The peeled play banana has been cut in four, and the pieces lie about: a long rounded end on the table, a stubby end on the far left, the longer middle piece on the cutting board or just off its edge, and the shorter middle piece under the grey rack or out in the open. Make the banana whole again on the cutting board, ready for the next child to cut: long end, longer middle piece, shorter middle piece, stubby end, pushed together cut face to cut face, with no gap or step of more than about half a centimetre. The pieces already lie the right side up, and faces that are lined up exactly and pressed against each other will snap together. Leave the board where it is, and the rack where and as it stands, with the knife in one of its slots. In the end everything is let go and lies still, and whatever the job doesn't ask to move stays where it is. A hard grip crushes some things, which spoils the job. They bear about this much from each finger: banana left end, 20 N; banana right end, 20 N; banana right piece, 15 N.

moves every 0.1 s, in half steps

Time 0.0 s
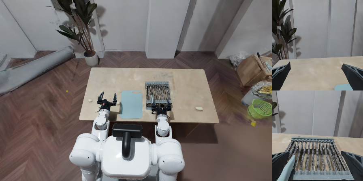C557 R550763395505518598600493496088e543756254 L447760410513505599599501487088e436758267

R499500512488496507467
R496500524477492512467
R499484546465488519480
R498486558452484526500
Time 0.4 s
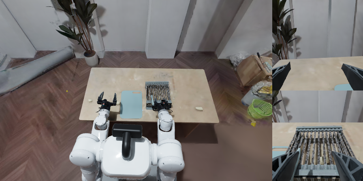C557 R549766398496538593600503503056e545759262 L447760410513505599599501487088e436758267

R501474572449490520500
R504474578447494512500
R503504570425498492500e743350717
R513516571404504477500e700308762
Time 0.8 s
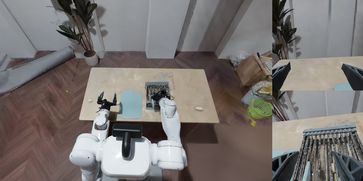C557 R543761412483555582598519507056e566754289 L447760410513505599599501487088e436758267

R533538564399510463500e650296760
R558554554396514454500e599294747
R579560534414516452500e574322691
R592554519437516457500e558354632
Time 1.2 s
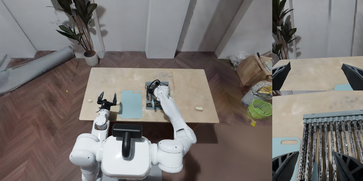C557 R539770418490582556599511502056e578738314 L447760410513505599599501487088e436758267

R589528511463514467500e538400575
R553498512491506483500
R506496504
hold
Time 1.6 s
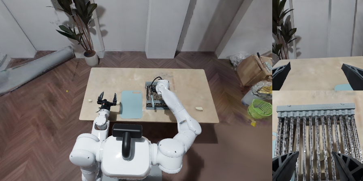C557 R548771420501588547600500496056e582727322 L447760410513505599599501487088e436758267

hold
hold
hold
R500512506506498500486
R501522514514498501486
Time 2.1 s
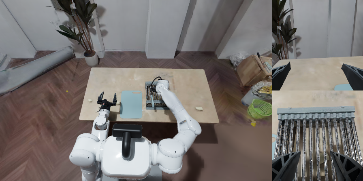C557 R549771421501587550600500497050e582727322 L447760410513505599599501487088e436758267

R503536514516496501492
R505540516518496499500e529488480
R505534510514496499500e529480488
R511520507510496497500
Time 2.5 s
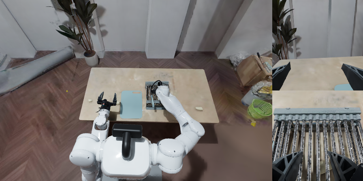C557 R549779425499580560600501500043e586727318 L447760410513505599599501487088e436758267

R504514506506500500500
R502520500
R500524498
R498520498e504492502
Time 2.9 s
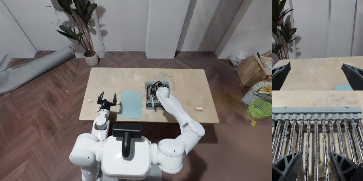C557 R549782425500579562600500500043e587727318 L447760410513505599599501487088e436758267

R498518498e506490504
R502512500
R502512498
R502514496
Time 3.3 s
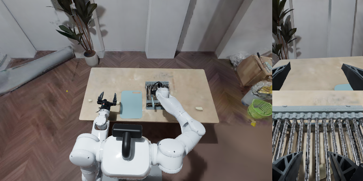C557 R549783426500578563600500500043e587726318 L447760410513505599599501487088e436758267

R502514494498500500477
R500514494498500500477
R495514492498498500486
R503514492
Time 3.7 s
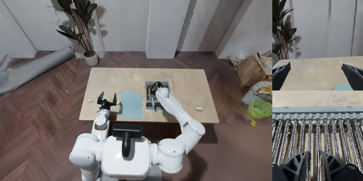C557 R549782427499577563600501500021e587726318 L447760410513505599599501487088e436758267

R503514492
R505514492
R505514492
R503514492
R503514492
R505514492
R505514492
R505514492
R503514492
R503514492
R505514492
R505514492
R505514492
R505514492
R503514492
R503514492
R505506492
R505496492
R506494494496500498522
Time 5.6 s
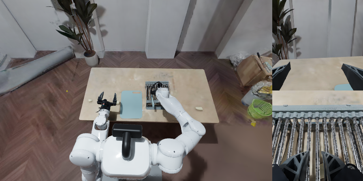C557 R549782425499578562600501500025e587726318 L447760410513505599599501487088e436758267

R506490500498500500522
R504492502500500500513
R504496502
Re508488501
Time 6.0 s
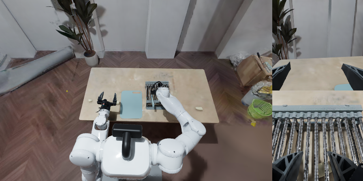C557 R549782425499579561600501500042e588725318 L447760410513505599599501487088e436758267

Re508488501
R504496502
hold
hold
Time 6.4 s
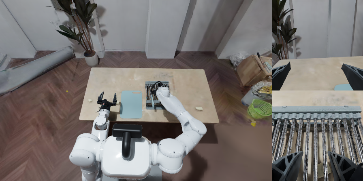C557 R550781426500579562600500500042e588724319 L447760410513505599599501487088e436758267

hold
hold
hold
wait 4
R500504500
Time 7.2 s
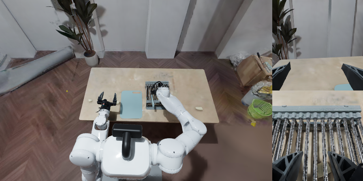C557 R550781425500579562600500500042e588724319 L447760410513505599599501487088e436758267

R500510502
R502514502
R502514500
R500514498
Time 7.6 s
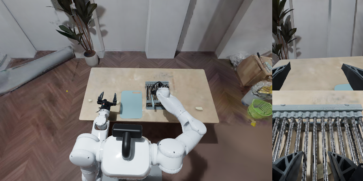C557 R550783426500579562600500500042e588724319 L447760410513505599599501487088e436758267

R500514498
R500512498
R500510498
R500506500500500500477
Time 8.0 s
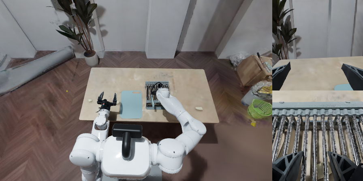C557 R550784426499579562600501500041e588724319 L447760410513505599599501487088e436758267

R500504500500500500477
R500504500500500500480
R500504500500500500480
R500504498500500500480
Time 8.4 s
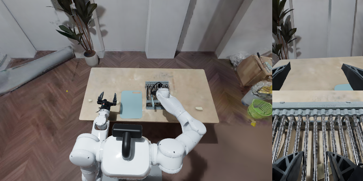C557 R550784426499578562600501500040e588724319 L447760410513505599599501487088e436758267

R500504498
R500504498
R500504498
R500504498
R500504498
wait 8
R500496498
R500490498
R500474498
R500458500
R501438508
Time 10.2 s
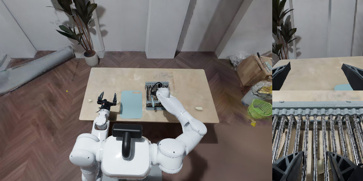C557 R550782424499580560600500501040e589723318 L447760410513505599599501487088e436758267

R501422514
R501424512
R501432512
R501454510e509476507
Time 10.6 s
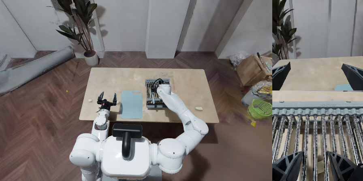C557 R550772424499580560600501501040e590721319 L447760410513505599599501487088e436758267

R501472510e506482506
R503482508
R501484508
R501484508
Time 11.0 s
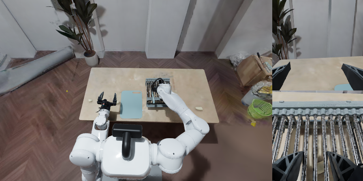C557 R550771425499579561600500501040e591719320 L447760410513505599599501487088e436758267

R501484508
R500488506
R498492504
R500494502
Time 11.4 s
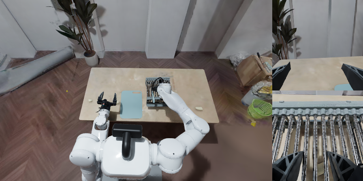C557 R550769425499579562600501501040e591719320 L447760410513505599599501487088e436758267

hold
hold
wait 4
R512500503
R527500506500496500490
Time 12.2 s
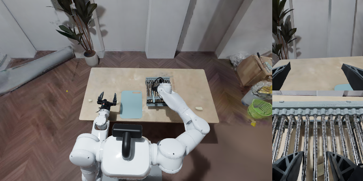C557 R551769426498578562600501502040e592718319 L447760410513505599599501487088e436758267

R551500508
R569502509498496498490
R581502512498494498490e525466488
R587502514500494498490e525462488
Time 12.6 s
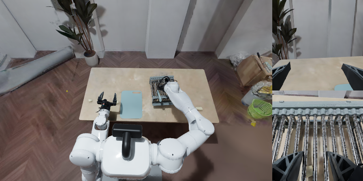C557 R561769428495579562600502506040e595714317 L447760410513505599599501487088e436758267

R593500515500494498490
R591502513498494498490
R591502513498496498490
R591502513500496500490
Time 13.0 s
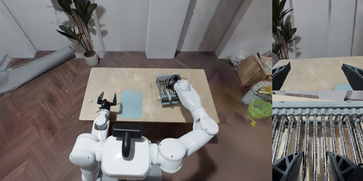C557 R580768432491578561599501513040e598708316 L447760410513505599599501487088e436758267

R591502513500494500490
R591502513500494500490
R589510515500496500490
R583522516500496498490
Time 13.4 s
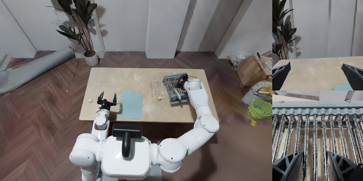C557 R598770435488578561598501519040e598705318 L447760410513505599599501487088e436758267

R549540506
R518548501
R498552498
R498550496
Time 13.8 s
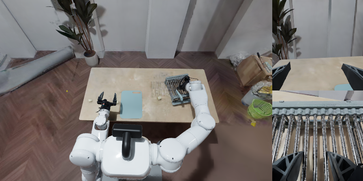C557 R602777436488578562598500520040e595707321 L447760410513505599599501487088e436758267

R502540496
R502534494
R500528496
R500526496
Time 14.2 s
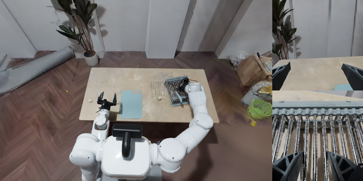C557 R602782436488578562598500519040e593709323 L447760410513505599599501487088e436758267

R500520496
R500518496
R502512496
R502508496
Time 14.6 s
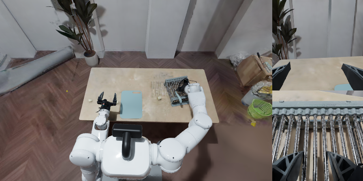C557 R602784436488578561598500519040e593709323 L447760410513505599599501487088e436758267

R502508496498500500514
R502508496498500500507
R502508496
R500510494
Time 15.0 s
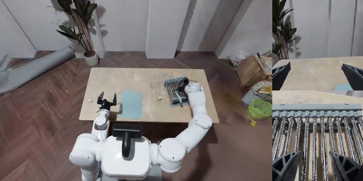C557 R602784436488578562598500519048e592709323 L447760410513505599599501487088e436758267

R500508494
R500506496
R500504496
R500496498
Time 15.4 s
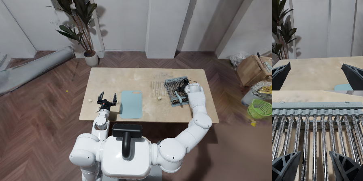C557 R602784435488578561598500520048e593709323 L447760410513505599599501487088e436758267

R500490500
R502472500
R502456502
R502440504
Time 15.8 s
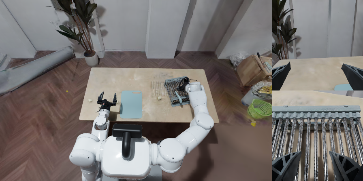C557 R602781435488579560598500520048e594708322 L447760410513505599599501487088e436758267

R502432504
R502454504
R502480504
hold
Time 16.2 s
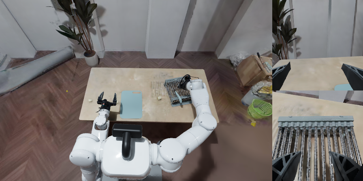C557 R602772435488578561598500520048e596705321 L447760410513505599599501487088e435758267

hold
hold
R484492503494512506508 L500506500492506505468
R464486507489522513508 L502512502487514509468
R429474515484534521505 L500510504483524513482
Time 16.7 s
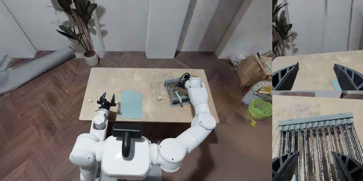C557 R598770435491582557600507505054e594705323 L448763410520513597598503479059e431758268

R411470517476546528500 L500516506477532518500
R397466520478548528500 L499514508479538520500
R401468519478552526500 L499514508481542517500
R404468499474560526500e445500546 L493520509485542515500
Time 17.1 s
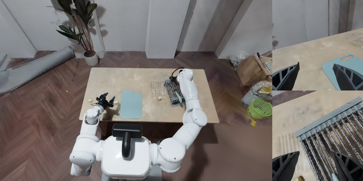C557 R582765438495588547593522470054e585709331 L450768410545531584587507451057e416755277

R395464486472566528500e449492542 L493520511489544513500
R399460459470570524500e466494529 L491522511491546513500
R399458441470568522500e479498518 L491518511495546512500
R411462436475560516500 L489518513497544516500
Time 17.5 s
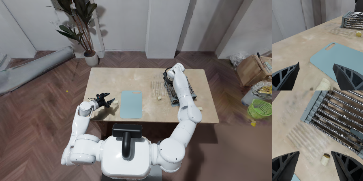C557 R565758429500595530563523426054e580708335 L451773410568541561564508424057e402749291

R426466443481556511500 L489520515497542520500
R440518454487546509500 L487518517500542524500
R467566464488536501500 L487514519504542524500
R482612475492518501500e497526492 L490510521505542518500
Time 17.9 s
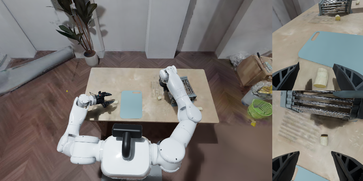C557 R554764421501598521535519408054e579709335 L452780410577552536534514407057e397742306

R489628491e495528492 L492512521503542514500
R508616493 L494522521503532510500
R506600494 L498530522504522504500
R498572496 L503532512502512500500
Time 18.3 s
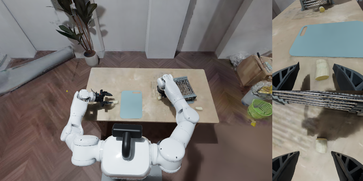C557 R554785421502598520535518408054e578715334 L450787411580557519511517402057e400738319

R500552496 L505524508
R500524498 L504512504e496492506
R500510498 L502506502e492492503
L492496505
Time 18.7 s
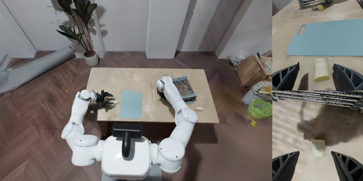C557 R554790420502598520535518408054e577716334 L451790412581556518510517402057e401738321

L494496504
hold
hold
L510520495502498500495
L523540490502498500495
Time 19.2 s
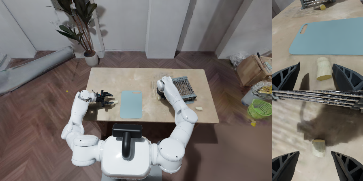C557 R554790420502598520535518408054e576717334 L451792412580556521512519402054e401738321

R504524500500500500495 L525542486498502500493
R506550502500500500495 L521532492498502500493
R506554498498500498493 L514522501500500500493
R502540500498500498493 L514520501500500500495
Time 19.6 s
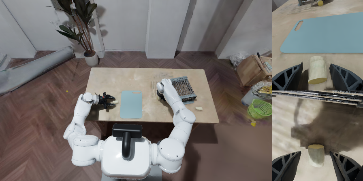C557 R554798421503598520535518408048e574719334 L455798411580557520511518402045e404740321

R498526502498500500493 L514522503498500500495
R500520500500500500494 L514522503
R500514500500500500493 L512514503500500498494
R500510500500500500494 L510510501500500500495
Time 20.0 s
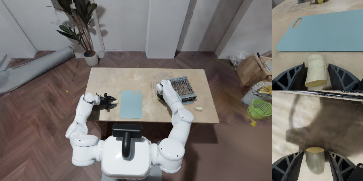C557 R554802421503598520535518408038e572720335 L457802412580557520512518402038e406740323

R500506502500500500495 L508508499
R500504500 L506506500
R500502500500500500493 L504504500500500500495
R500500500500500500495 L502502500500502500495
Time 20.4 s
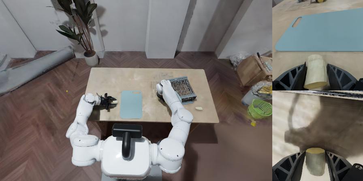C557 R554803421503598520535518408033e571720335 L457802412580557520512518402035e407741323

R500500500500500500493 L502502498500502500493
R500500500500500500493 L502500500500500500493
R500500500500500500493 L504502498500500500493
R500500500500500500493 L502502498500500500493
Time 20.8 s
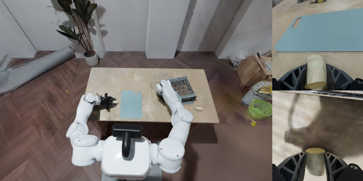C557 R554803421503598520535518408024e571720335 L457802412580557520511518402027e407741323

R500500500500500500493 L500502500500500500493
R500500500500500500493 L500500500500500500493
R500500500500500500495 L502500500500500500495
R500500500500500500495 L500500500500500500506
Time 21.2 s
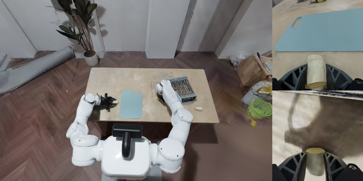C557 R554803421503598520535518408023e572720335 L457803412580557520511518402026e407741323

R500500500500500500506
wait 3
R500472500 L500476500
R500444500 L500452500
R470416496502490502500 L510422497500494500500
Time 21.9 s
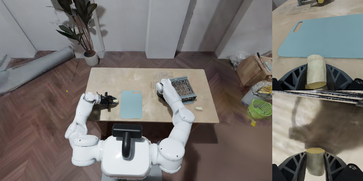C557 R554796420503598519536516408023e573719335 L459796412580557520513517402026e405741321

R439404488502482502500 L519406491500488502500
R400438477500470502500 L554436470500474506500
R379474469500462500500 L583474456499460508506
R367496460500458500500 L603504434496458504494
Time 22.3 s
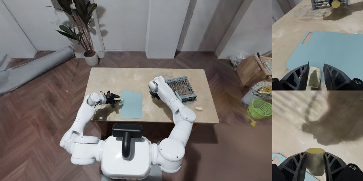C557 R533786415498598519555517418023e574717335 L470784409569560539536518408023e401744308

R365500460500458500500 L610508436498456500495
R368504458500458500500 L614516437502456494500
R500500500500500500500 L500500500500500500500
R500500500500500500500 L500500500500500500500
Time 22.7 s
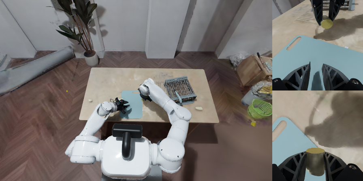C557 R517786410494598518569517429023e569718337 L486786399566560546548515413019e407752298

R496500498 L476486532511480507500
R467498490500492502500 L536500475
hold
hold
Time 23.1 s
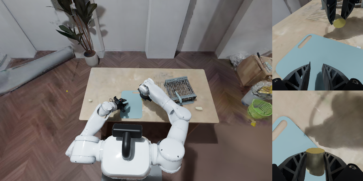C557 R516786410495598518569517430023e569718337 L482785403559560555555520419019e407752298

hold
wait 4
L474502506494510502538
L451504510486520503538
L400506528482534505524
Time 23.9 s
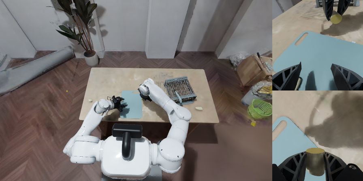C557 R517786410495598518569517430023e569718337 L477786402566563542543513411053e404748303

L374506535478546506506
L365504544480538505500
L385492547486532501500
L428500533492520499500
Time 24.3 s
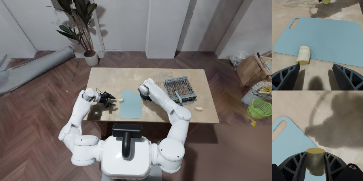C557 R517786410495598518569517430023e569718337 L457789405573567513516501401056e398737318

L462506529498508498500
L491508511
L498502504
hold
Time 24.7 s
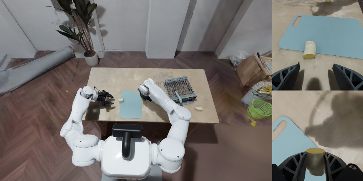C557 R517786410495598518569517430023e569718337 L452790409574567510513500401056e400735324

hold
hold
L519498509506502496500
L538496519515504491500
L556498528521506486500
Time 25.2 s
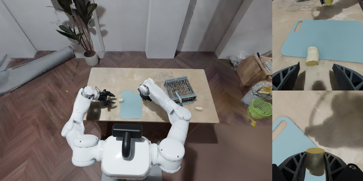C557 R517786410495598518569517430023e569718337 L457789412577563513511508401056e402736324

L564500529523508484500
L548510519515506491500
L527518508508502495500
L510514503
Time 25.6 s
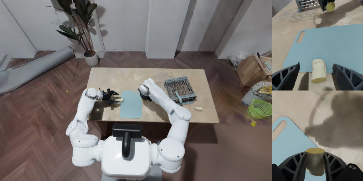C557 R517786410495598518569517430023e569718337 L464791415581556517508517402056e407738326

L504508500e496494504
Le494494502
L492498503
L494498502
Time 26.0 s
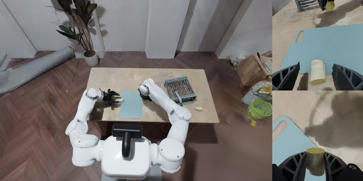C557 R517786410495598518569517430023e569718337 L465791415581556517508517402056e406738326

hold
hold
hold
L504518502500500500495
L510534503500500500495
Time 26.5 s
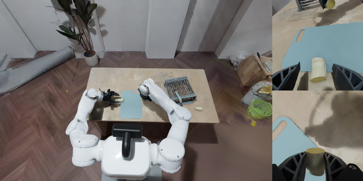C557 R517786410495598518569517430023e569718337 L464794415581557517508518402054e407738327

L518538503498500500490
L522532504500500500490
L518524505500500500492
L514518503
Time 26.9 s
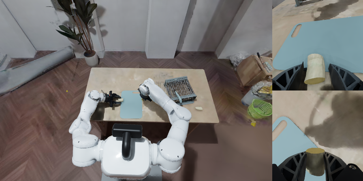C557 R517786410495598518569517430023e569718337 L467800416580557517508517402042e411739329

L510512503500500500494
L508508501500500500495
L506504502
L504504502
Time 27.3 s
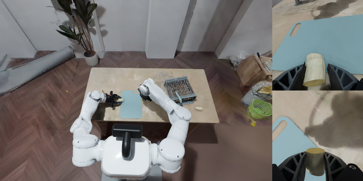C557 R517786410495598518569517430023e569718337 L468802416580557517508517402037e412739329

L504502502502500500495
L502500500502500500495
L502500498500502500490
L502500500500500500490
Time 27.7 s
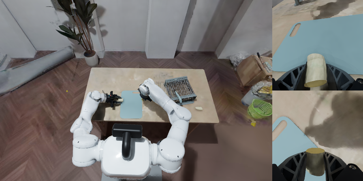C557 R517786410495598518569517430023e569718337 L469802416580557517508517402028e413739330

L500500502500500500490
L500500500500500500491
L500500500500500500492
L500500500500500500495
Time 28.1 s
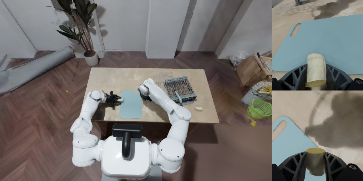C557 R517786410495598518569517430023e569718337 L469802416580557517508517402026e413739330

L500500500500500500505
hold
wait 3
R492506499500496500500 L500474500
R482512495500494500500 L500448500
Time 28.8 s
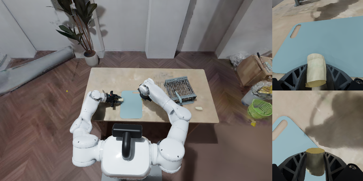C557 R516787410494598518570517431023e568718338 L469799416580557517508517402026e411739328

R467524488500490500500 L513418489500490502500
R459532485500486500500 L526406474498478506500
R455536483500486500500e481500509 L554444444498460506500
R457536483500486498500e479498510 L573490424498444506500
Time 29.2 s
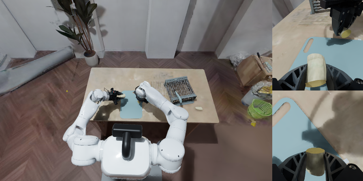C557 R507793407492598518576518437023e565720338 L476782413571560537533518408026e404743315

R467530488500488498500 L593522399498444500500
R469524492500490500500 L601524398501444492500
R481522493500494498500 L578548422499462490500
R487518493 L554568446497482490500
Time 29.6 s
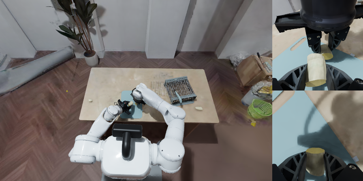C557 R502797405492598518579517441023e562720339 L491789399555557560563519424026e413755294

R494512496 L518562479498490496500
R498510498 L509550489
R500506500e502490504 L502530498
R500504500e502488506 L500520500
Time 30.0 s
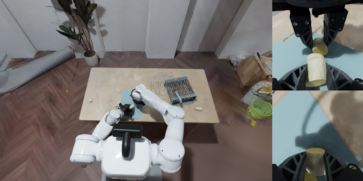C557 R501799404491598517579517442023e561720340 L492797397554557561565518426026e416757290

R504500504 L502508498
R502500502
hold
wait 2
R498502500 L504500500
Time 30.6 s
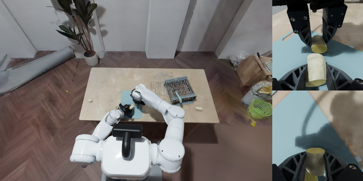C557 R502799405492598518579517442023e561720340 L493798397554558561565517426026e416757290

R494502502 L508498499
R490500501 L508498501
R492498499 L504498504
R496498498 L502498504
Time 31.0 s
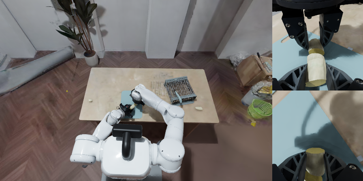C557 R501799405492598518579517441023e561720340 L494798397555557561565517426026e417757290

R496498498 L502500504
R496500496 L502502504
R496500496
R496500496e502490504 L502502504
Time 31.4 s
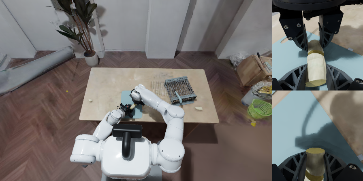C557 R500799404492598518579517441023e561720340 L494798397555557561565517426026e418757290

R496500496e502488504 L502500504
R494496496 L504500506
R492498495 L506500506
R492500495 L504498504
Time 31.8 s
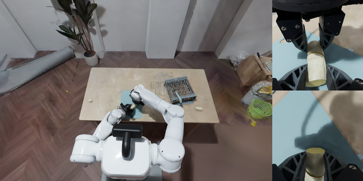C557 R500799404493598518579517441023e561718341 L495798398554558561565517426026e418757291

R494500494 L502498504
R494498496 L500498502
R496498498 L498498500
R494500496
R496500496
R496500498
R496500498
R496500498
hold
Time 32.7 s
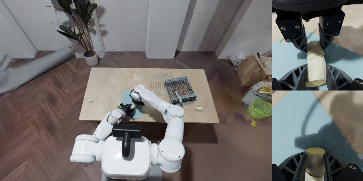C557 R500799404492598518579517441023e561718341 L495798398554558561565517426026e418757291

hold
hold
hold
L502498500500500500531
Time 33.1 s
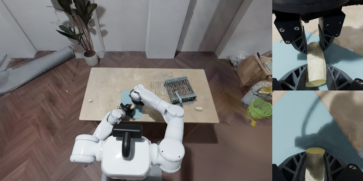C557 R499799404492598517579517442023e560718341 L495798398554558561565517426031e418757291

L502498500500500500531
L500500500500500500519
hold
hold
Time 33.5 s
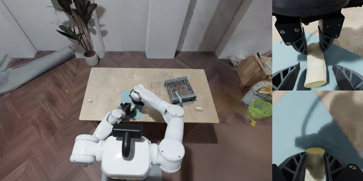C557 R499799404492598518579517442023e560718341 L495798398554557561565517426056e418757291

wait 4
L487492491
L474484480
L479464484
L491448491
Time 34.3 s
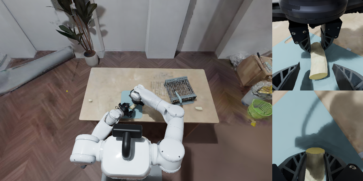C557 R499799404492598518579517442023e561718341 L492792395554558561565517426056e414755290

R500472500 L476442506510516523500
R500444500 L451452514519532545500
R492432497500474498500 L430470525524538554500
R485438489499448492500 L424488528524538556500
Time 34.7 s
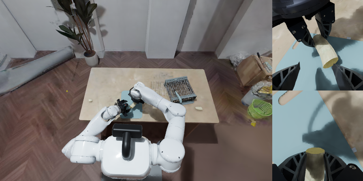C557 R499789402492598515587515453023e562714342 L484786396550566556538541417056e402748299

R483464485497436490500 L424494526522540557500
R479486486497434490500 L422490528520540557500
R481498483495434490500 L422488532520542555500
R481498483495434492500e477472516 L424488534518544551500
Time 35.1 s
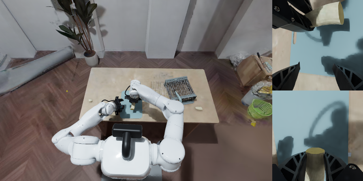C557 R494787398492599508600508500023e558710345 L472786398540577550491558419056e390734310

R481496485497434492500e477470514 L422490532516544551500
R485496485497432492500 L424490530514546551500
R483498483496432496500 L428488529512548547500
R483500483494434496500 L428488529511548545500
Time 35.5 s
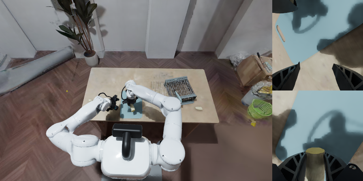C557 R490787394492600502590507544023e554705347 L461786401530584544448554433056e386725316

R489496487496434494500 L428490527509548545500
R499492492499424492500e411358513 L432492525505548546500
R505490490497414492500e422400504 L432490527503550544500
R505492482493404492500e428428497 L436490525501552540500
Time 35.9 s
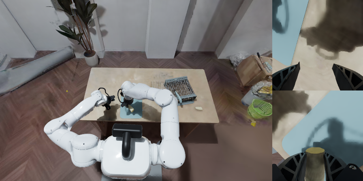C557 R485787392490600498568508573023e544687350 L448787404518591538413532463056e384719320

R502492474492400495500e427442495 L434492525501552540500
R498494468488396495500e427454491 L434492525499552538500
R499494466488396497500e435466491 L436492523495554536500
R500494470490402499500e449480492 L436492525495554536500
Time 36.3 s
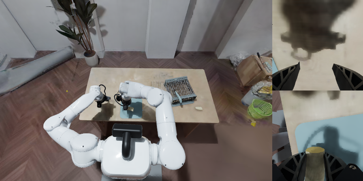C557 R482786387494599486506514599023e532680349 L432787408503595530400501508056e385713324

R494506478492420503500 L440492523493556535500
R485520485492432507500 L441494520490556533500
R489550489496458504500 L431466541494554533500
R493574492498484502500e492566503 L424444562496560532500e533360564
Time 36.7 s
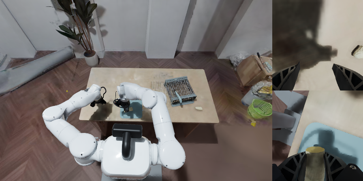C557 R480793385498598482466516592023e526683349 L422792406493598519413485546056e387698332

R500564494e502564504 L422444562491568535500e547382561
R493546492 L424448558487570535500e558400558
R496524498 L423460548481572536500e570416557
R496516498 L425468540477574536500e576434554
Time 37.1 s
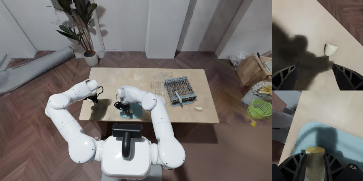C557 R480801384497598480465517592023e526691349 L409790410482598513441479578056e395684341

R498508500 L445478538480560530500
L466496535486546521500
R498498500500500500533 L485522517491526511500
R498494500500500500533 L494538504496508504500
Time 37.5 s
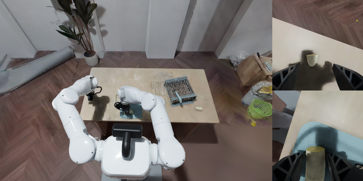C557 R480801384497598480465517592043e526692349 L399790416471595510474482595056e405681348

R498496500500500502521e510504501 L502528498
Re512504501 L502512496
hold
hold
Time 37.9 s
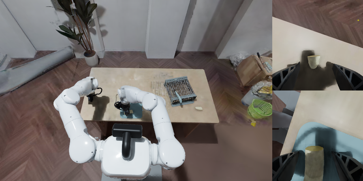C557 R480801384497598481465517592055e527692349 L399792416471595509474483595056e406683349

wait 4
R500490500
R500478500
R500466504
R500462504
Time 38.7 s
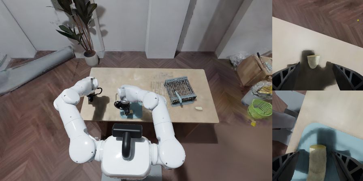C557 R480798383497598480465518592055e528690349 L399792416471595509474483595056e406683349

R500448504502500500495
R498438504502500500495
R527422518506512500493e550448502
R556414530512522497494e576438498
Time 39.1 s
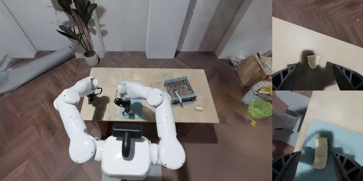C557 R484784385497598482471516594048e535681349 L399792416471595509474483595056e406683349

R588438546518534499500
R604466550522542498500
R618482547520546501500
R616482548520546503500
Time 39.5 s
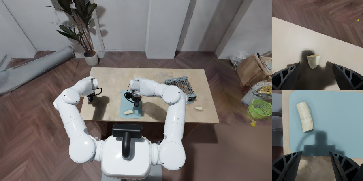C557 R505777395495600499501501600046e555673347 L399792416471595509474483595056e406683349

R616482550518546505500
R616482550519546507500
R616482550521548506500e597516459
R616484548519546509500e591520455
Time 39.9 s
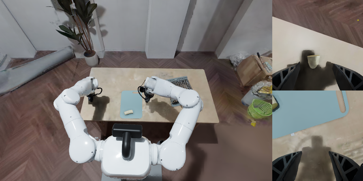C557 R530774406493599516535488593046e575675339 L399792416471595509474483595056e406683349

R612488544517546513500
R616488548519546515500
R616486548519544517500
R618486549519546517500
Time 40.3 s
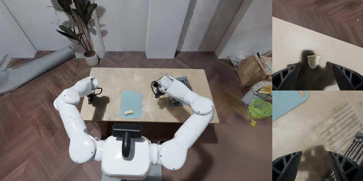C557 R553771415491595531564482575046e589679330 L399792416471595509474483595056e406683349

R618486551519546519500
R618486549518544521500
R622486549518544521500
R622486551518544523500
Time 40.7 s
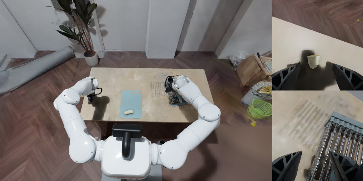C557 R576768426488588546586486548046e596684323 L399792416471595509474483595056e406683349

R622488549518542525500
R624490549518540525500
R603508538514534521500
R582528530509526517500
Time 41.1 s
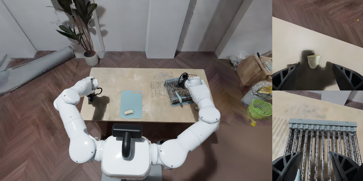C557 R597766434488580559597497525046e597689322 L399792416471595509474483595056e406683349

R539540515505512510500
R516542503
R498524500
R498506502
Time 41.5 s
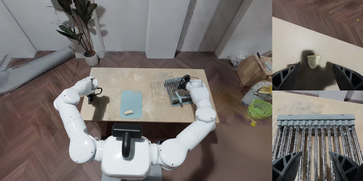C557 R601774435488579560598500520046e595694325 L399792416471595509474483595056e406683349

R500498504
R500498504
R500498504
R498498502
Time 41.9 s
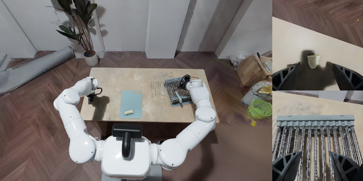C557 R601773436488579561598500520046e595694325 L399792416471595509474483595056e406683349

hold
hold
hold
hold
R502516502
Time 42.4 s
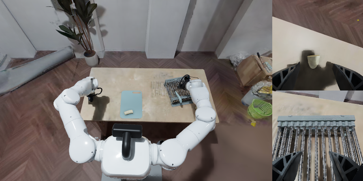C557 R601774436488578561598500520046e595694325 L399792416471595509474483595056e406683349

R502534502
R500546498
R498544496
R500534496
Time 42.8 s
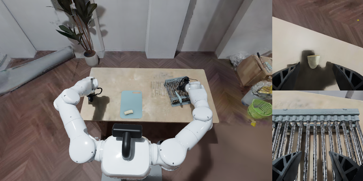C557 R602780436488578561598500519046e593697327 L399792416471595509474483595056e406683349

R498528498
R498518498
R498514498
R500510498
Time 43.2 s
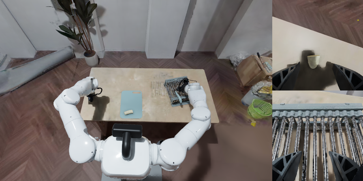C557 R602784436488578561598500519046e591699328 L399792416471595509474483595056e406683349

R498508498
R498504500498498500474
R498502500498500500474
R500502500500500498480
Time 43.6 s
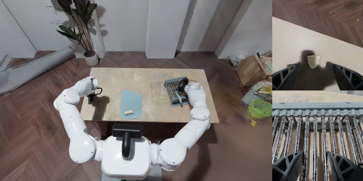C557 R602784436488578561598500519040e591700328 L399792416471595509474483595056e406683349

R500502498500500498480
R500502498500500500480
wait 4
R500494500
R500488500
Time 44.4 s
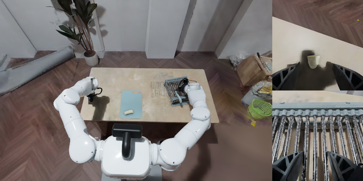C557 R601784436488579561598500520040e592699328 L399792416471595509474483595056e406683349

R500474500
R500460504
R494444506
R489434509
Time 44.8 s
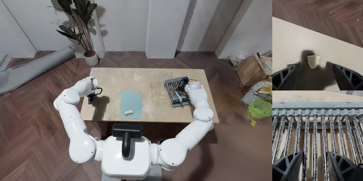C557 R600779434488580559598500520038e594696325 L399792416471595509474483595056e406683349

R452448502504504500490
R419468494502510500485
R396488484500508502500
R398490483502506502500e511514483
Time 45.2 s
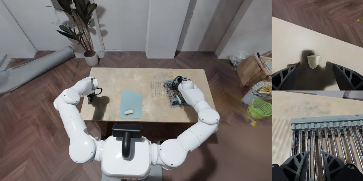C557 R586774433493579561599499513020e598693321 L399792416471595509474483595056e406683349

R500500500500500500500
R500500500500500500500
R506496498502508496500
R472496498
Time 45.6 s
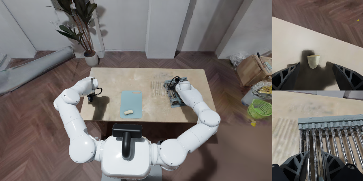C557 R583774432493579561599499512020e598695320 L399792416471595509474483595056e406683349

R500496502
R502496504
R502496504
R502496502
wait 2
R518498501498498500525
R536498501498496500525
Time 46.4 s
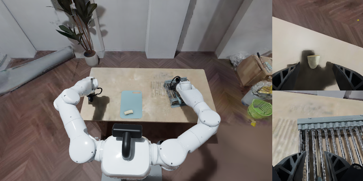C557 R585773432492579561599499513037e598695320 L399792416471595509474483595056e406683349

R566502503496492500515
R584506502496490500500
R578514502496494498500
R550524502
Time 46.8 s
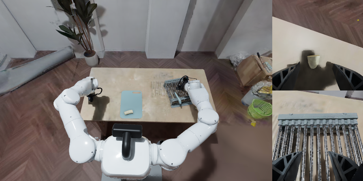C557 R599775433488580559598500519045e597695322 L399792416471595509474483595056e406683349

R520528501
R508530495
R500518496
R498510498
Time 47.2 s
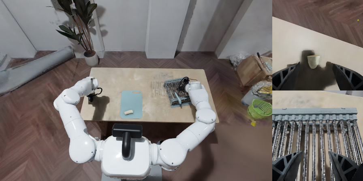C557 R601779433489580558598500519045e596696324 L399792416471595509474483595056e406683349

R498504500
R498504498
R498504498
R498504498
hold
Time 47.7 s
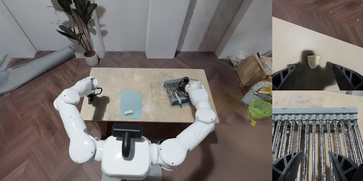C557 R601779433489580558598500519045e595697324 L399792416471595509474483595056e406683349

hold
hold
R498512498500498500500
R496522496
R498526494
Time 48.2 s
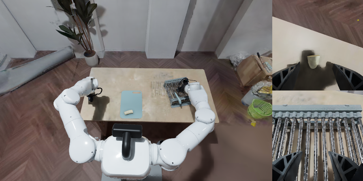C557 R600782432488580558598500521045e595698324 L399792416471595509474483595056e406683349

R500522498
R502516500500500500496
R502512500
R502508500
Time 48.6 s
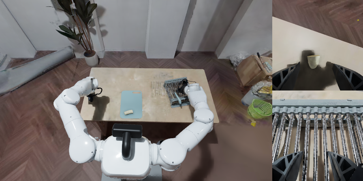C557 R600785432488580558598500521042e594699325 L399792416471595509474483595056e406683349

R500506500
R500502500500500502478
R500500500500500502478
R500500500500500500480
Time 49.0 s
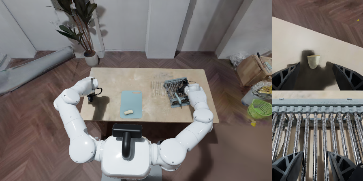C557 R600785432487580558598500521041e594700325 L399792416471595509474483595056e406683349

R500500500500500500480
R500500500500500500480
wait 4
R494498498
R488498497500502500490
R474498496498504500490
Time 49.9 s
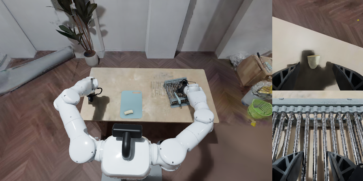C557 R599785432489581558598500519041e595699324 L399792416471595509474483595056e406683349

R462498495
R441498492500504502490
R433498489500506502490
R425498490500504502490
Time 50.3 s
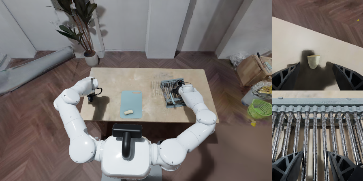C557 R589785430492581558599499515040e596699322 L399792416471595509474483595056e406683349

R427498489500504502490
R429498489500504502490
R431496489500506502490
R431496489500506502490e500520496
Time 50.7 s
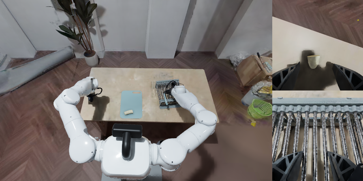C557 R576785428495581558600499509040e597700322 L399792416471595509474483595056e406683349

R427496491500504502490e496522498
R427498491500506504490
R425498492502504504490
R425496492502504502490
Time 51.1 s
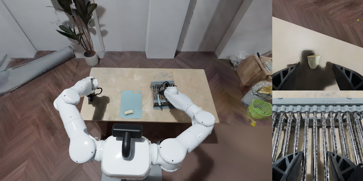C557 R563785426498581559600499504040e595703322 L399792416471595509474483595056e406683349

R425496490500504502490
R435496493500504502490
R448496496
R466496499
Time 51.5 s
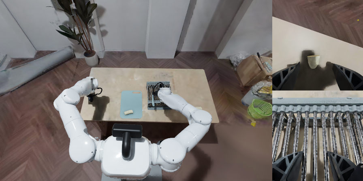C557 R553785424499581559600500501040e593705325 L399792416471595509474483595056e406683349

R476496500502502502490e494514500
R488498501e498512498
R492500501
R496498502500498500514
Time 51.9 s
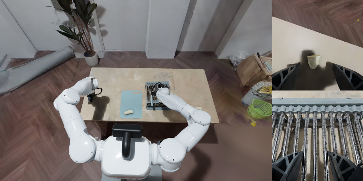C557 R551785424500581559600500500041e592706325 L399792416471595509474483595056e406683349

R496498500
R496498502
R498498502500500500495
R498498502500500500495
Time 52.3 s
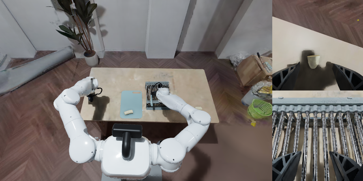C557 R550785424499581559600500501048e592706325 L399792416471595509474483595056e406683349

hold
hold
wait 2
R502494500
R500488500
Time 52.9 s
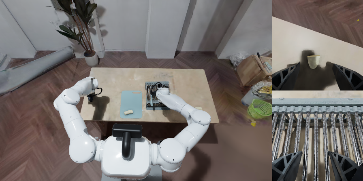C557 R550785424499581559600500501045e592706325 L399792416471595509474483595056e406683349

R500472500
R502460500
R502444502
R502436502
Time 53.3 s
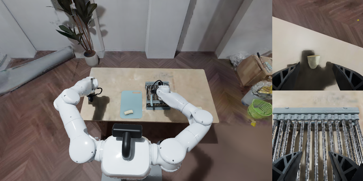C557 R550778424499581558600500501045e593703325 L399792416471595509474483595056e406683349

R502458502
R502484502
hold
R502502498
R502504498
hold
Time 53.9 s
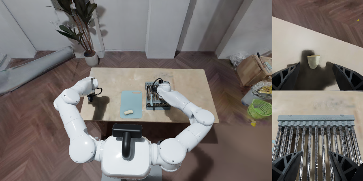C557 R550772424499581559600500501045e594702324 L399792416471595509474483595056e406683349

R510502495499490490511
R519500493497478482511
R531496490494464470507
R543494489493454460500
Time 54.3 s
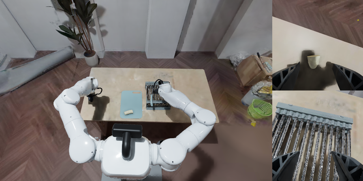C557 R553773422501582557598487517054e595699324 L399792416471595509474483595056e406683349

R547494488493450458500
R547494486491450459500
R547494486489450459500
R547494486489450461500
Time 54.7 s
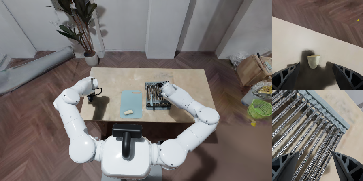C557 R564773419506586551571460558055e597691323 L399792416471595509474483595056e406683349

R549492486489450461500
R549492488487448461500
R547492488487448461500e490436505
R547490490487448463500
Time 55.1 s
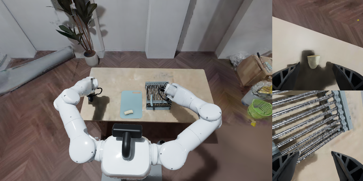C557 R573772416511588546531453583055e596680323 L399792416471595509474483595056e406683349

R549490488485446463500
R549492488483446463500
R551492488483446463500
R549490488483446465500
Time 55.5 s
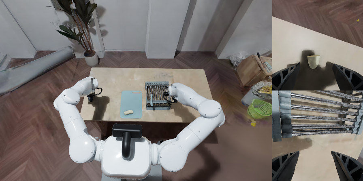C557 R583772413516590541482462591055e594671323 L399792416471595509474483595056e406683349

R549492486481448465500
R549492488479448465500e498484496
R549494488480446467500e500488494
R549496486480446471500
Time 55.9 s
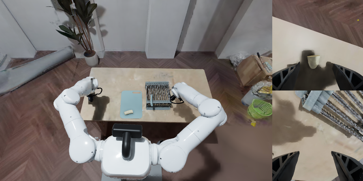C557 R592771409522591535440484578055e593667322 L399792416471595509474483595056e406683349

R551494486478446470500
R549492488478446470500
R549492488478446472500
R549492486476446472500
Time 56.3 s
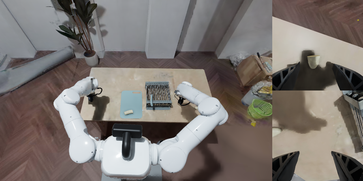C557 R601771406528591530412511547055e591664322 L399792416471595509474483595056e406683349

R549492488474446474500
R549492488474446474500e498496500
R551494488474446474500e500498500
R547496486472448476500
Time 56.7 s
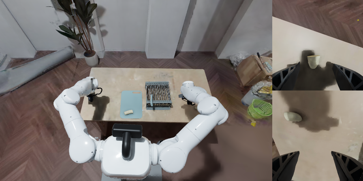C557 R611770403533591525406534503055e590662323 L399792416471595509474483595056e406683349

R551494484470448476500
R549492486470446478500
R551492486470446478500
R551492486470446478500
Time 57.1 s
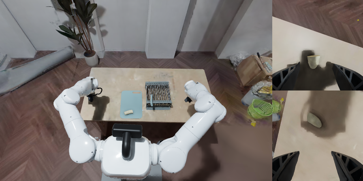C557 R620770400538591519420542457055e587661325 L399792416471595509474483595056e406683349

R551492488468448478500
R551492486466448478500
R551496486466446480500
R551498484466446480500
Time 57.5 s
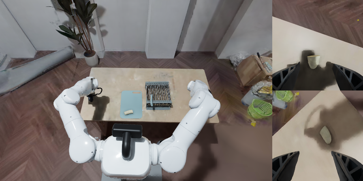C557 R628769397542589515447538424055e581660330 L399792416471595509474483595056e406683349

R545536487469454484500
R537576489473462486500
R521598488483480491500
R506596494496496496500
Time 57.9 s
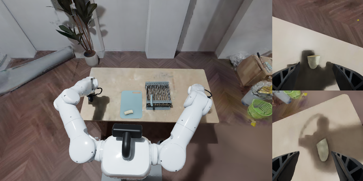C557 R636783395547587511473526407055e579671336 L399792416471595509474483595056e406683349

R498572502
R500552500
R500524504
R498508502
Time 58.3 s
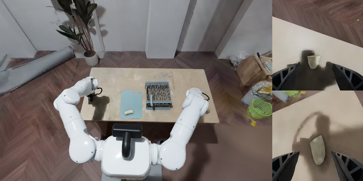C557 R636792394547587510472526407055e579679338 L399792416471595509474483595056e406683349

R498498506
R498498506
R498498506
R498498506
R500498504
hold
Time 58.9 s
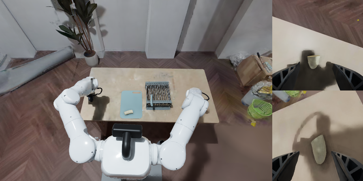C557 R635792395548587511473526407055e579679338 L399792416471595509474483595056e406683349

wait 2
R506500498494484506495
R512500495489468511495
R525498486489466509490
R525498486491466509491
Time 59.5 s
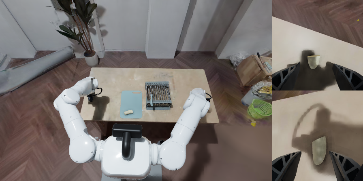C557 R637793394538591515493519402046e580679337 L399792416471595509474483595056e406683349

R518504493494482504494
R514510497
R504522496 L498516500492488507495
R504528496 L496532500487478513495
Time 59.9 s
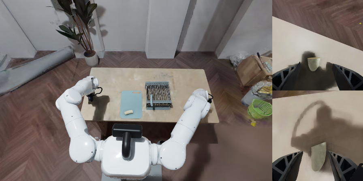C557 R639795394537592515497518402043e582682337 L398793416468595504468485594053e409685350

R504524498 L500542502491488511490
R504520498 L504544498496500504491
R504522498 L498534496498502500493
R504528498 L496524498
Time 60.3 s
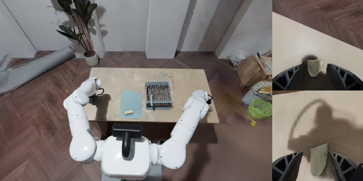C557 R640799395537592516497518402043e582686337 L398800416465594501467487593042e415693353

R504526496500500502495 L498516498500498500494
R504520496498500502495 L500512498500500500495
R504512498498500500494 L498506500
R502508496 L498504500
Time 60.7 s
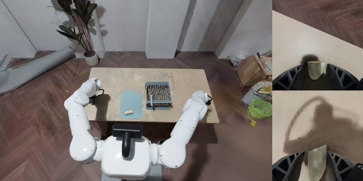C557 R641802395537592515497517402036e582690337 L398802416465594501467487593037e415694353

R500504496500500500490 L498502502500500500495
R500502498500500500490 L500500502500500500495
R500502496500500500490 L500500500500500500490
R500502498500500500490 L500500500500500500490
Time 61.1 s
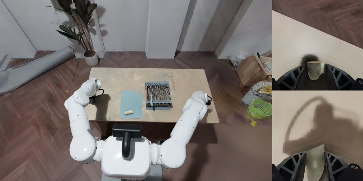C557 R640802394537592516497518402025e582690337 L398802416465594501467487593027e415695353

R500502498500500500490 L500500500500500500490
R502500498500500500492 L500500500500500500490
R502500498500500500495 L500500500500500500491
R500500500500500500495 L500500500500500500494
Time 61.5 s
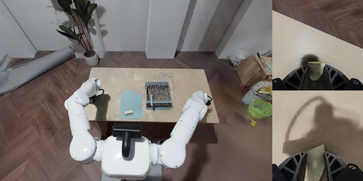C557 R640802394537592516497518402023e582690337 L398802416465594501467487593019e415694353

R500500500500500500505 L500500500500500500495
L500500500500500500495
L500500500500500500505
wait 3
R500474500 L500480500
R500446500 L500460500
R502402504 L502426502504492498500
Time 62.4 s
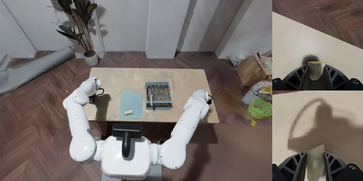C557 R640798394536592515498517402023e582686337 L399799416465594500467487594019e414692353

R502374504 L506404500506486498500
R503360508 L520424497512472493500
R501360508 L531456490517458489500
R486364507504508506500 L537484479515454487500
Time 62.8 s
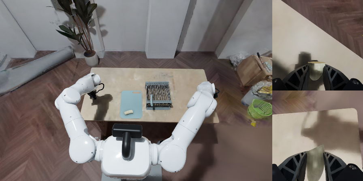C557 R640769393536592514495517402023e581664332 L404785414470595501445482581019e407681349

R472368506507516510500 L532498476513452487500
R438414507511534519500 L530504472511452487500e487482489
R412456505514552527500 L532506468509452487500
R398488498510556531500 L539494481511450489500
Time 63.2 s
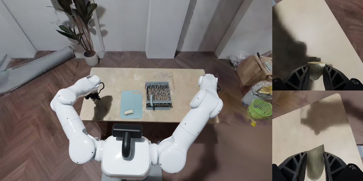C557 R627755393525596512463521409023e580652326 L411786409479598500419482556019e403679347

R398494500508556531500e508482477 L547490482511450489500
R398498500506558532500e511488481 L540496477509450489500
R398498500504558532500 L538500473507450487500e504470496
R400496497500558530500 L534500475507450487500e512464499
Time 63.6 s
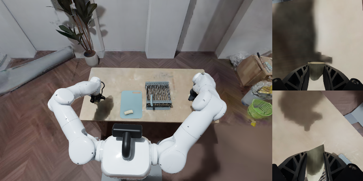C557 R606755392507599508424511436023e581649322 L420787404487599500403488519019e402675345

R402496499498558530500 L541490487507454489500
R400496499494558529500 L543490487505454490500
R400498497492558527500 L537498479503454490500
R400498497490558527500 L538498477503454490500
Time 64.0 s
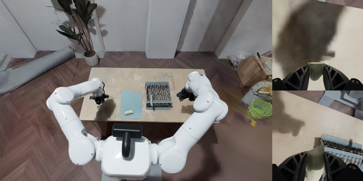C557 R588754392492600505405493471023e582649321 L428786401494600501401494488019e403672345

R399498495486558527500 L536498477501452488500
R401498495484556523500e446478526 L536498477499452488500
R401500493482554521500e420470536 L537498479499450488500
R409502491475558512500 L538500477499452488500e479514490
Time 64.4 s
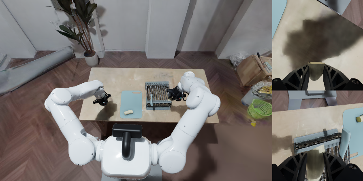C557 R564754392471596501407471522023e570645326 L437785397503600502414503449019e400672343

R409502489473558508500 L538500477497452488500e477516488
R401504489472560502500 L536506471493450488500
R399506487468562498500 L534506471493452488500
R393506488466566497500e355506523 L538502473493454488500
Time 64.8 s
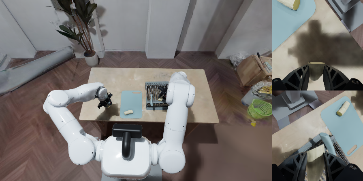C557 R547753391467594497424475560023e548642333 L445785393511599501438508422019e397674341

R381504489464572499500e388506510 L538502473493452488500
R365502486460578499500e422502500 L538502475493452486500
R350502483456584501500e448500498 L538504473491452487500e479528490
R334498476452586504500e462500497 L536504473489452489500
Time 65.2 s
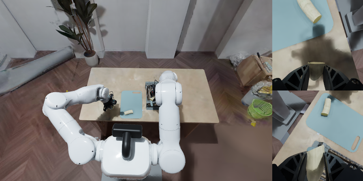C557 R530755391468594495458491590023e536643334 L453784389519598502471508405019e394678340

R333494472452584504500e470504500 L536508469487452487500
R352512479460570503500 L536508471485454487500
R385536491470554498500 L536506471485454487500
R437586493482530497500 L536508471485452489500
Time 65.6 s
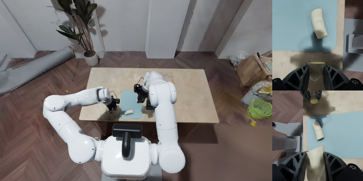C557 R504760388463592488506515599023e531648336 L461784385528596502507500400019e392683338

R469618494492508501500e520576553 L536508469483454489500
R491636493e536590555 L534528469483456489500
R490634495 L532548472483458489500e496556496
R494616494 L516568473485476493500
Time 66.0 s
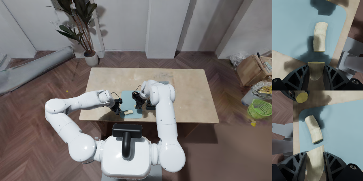C557 R502785388462592487508518598023e534664345 L469789382535594503536489407019e391691338

R498598494 L500578478492492499500
R498570498e515558517 L497560490
R498552496e517544513 L501540492
R494530500 L502526496
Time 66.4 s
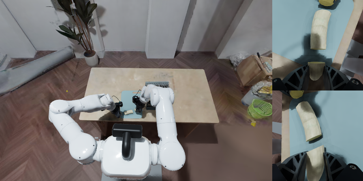C557 R502798387463592486508518598023e535675349 L469799380535594502538487408019e392696339

R496520500 L500518496
R498508502 L500508498
L498504500
hold
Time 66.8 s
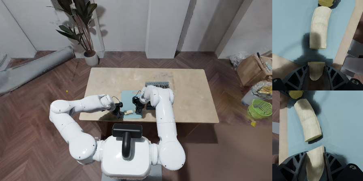C557 R502800387462592486508518598023e535677349 L468801380535594501538487408019e393697340

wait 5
R494504502 L510502501500502500500
R490506503 L520502503500504500500
R492504501500502500500 L518500501
R492502497 L514500501
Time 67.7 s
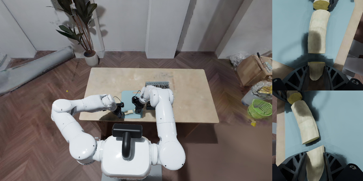C557 R500801388462592487509518598023e535678349 L471801380535594501536487408019e395697341

R490502497 L510502503
R490502495 L508502503
R490502495 L506500504
R492502495 L506500504
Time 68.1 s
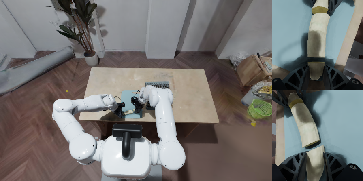C557 R499801388462592487509517598023e534678349 L473802381535594501536487408019e396698342

R492500495 L508500501
R492500495 L508500501
R492500495 L508498503
R487500493e506500502 L510498503
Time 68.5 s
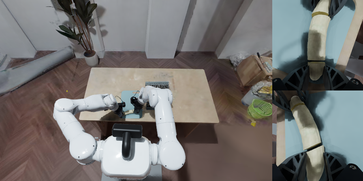C557 R498801388463592487509517598023e534678349 L474802381535594501536487408019e397698343

R485500491e506500502 L512498505
R487498493 L510498503
R494500494 L506498500
R498500498 L504498498
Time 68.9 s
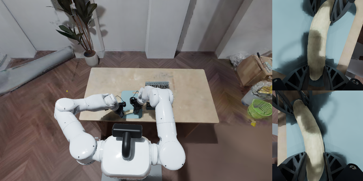C557 R497801387463592487509518598023e535678349 L474802382534594501537488408019e398698343

R500500498 L502498498
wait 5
R498500500500500500515 L502498498500502498520
R498500500500500500515 L502498500500502500520
R500500500500500500509 L498500500500500500512
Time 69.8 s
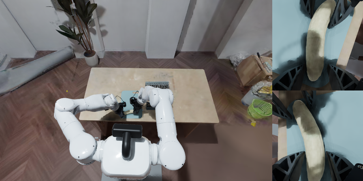C557 R497801387462592487509518598036e535678349 L475802381535594500536487408037e398698343

L496500502
hold
hold
hold
R500498500500500500513 L500498502500500500512
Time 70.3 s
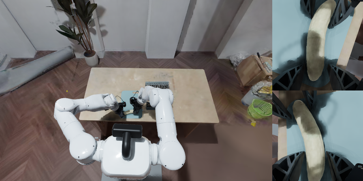C557 R497801387462592487509518598039e535677349 L475801381536593500536487408041e397698343

R500496500500500500513 L500496500500500500512
R502480500500500500507 L496486500500500502507
R504464500 L494478500
R510436499 L488458501
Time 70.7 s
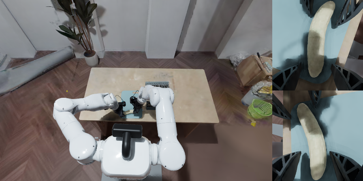C557 R497796386462592486509518598049e536673348 L474798381534594500536487407050e396696342

R518416497 L482444501
R524420494e537430479 L458438505
R527432490e541440479 L438438505
R516462493 L438452505
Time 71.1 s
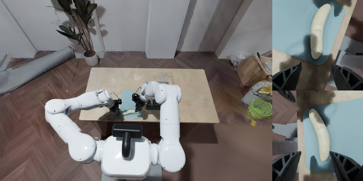C557 R502783384462592487509518598049e541662345 L466787381535594500535487407050e390690337

R504486500 L452464506
L474482502
L490494503
hold
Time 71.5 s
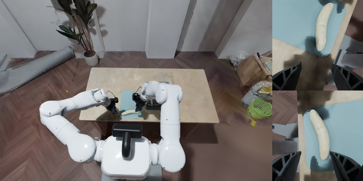C557 R502782384462592487509518598049e541660345 L461784381535594501536487408050e386688333

hold
hold
hold
hold
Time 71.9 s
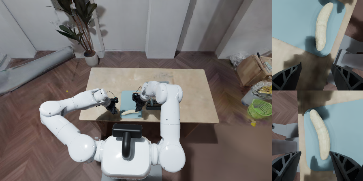C557 R502782384462592487509518598049e541660345 L461784381535594501536487408050e386688333

hold
hold
hold
hold
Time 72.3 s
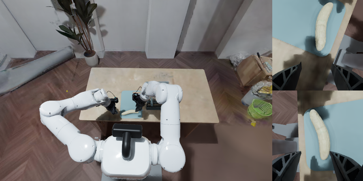C557 R502782384462592487509518598049e541660345 L461784381535594501536487408050e386688333

hold
hold
hold
hold
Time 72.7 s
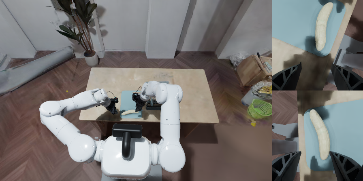C557 R502782384462592487509518598049e541660345 L461784381535594501536487408050e386688333

done
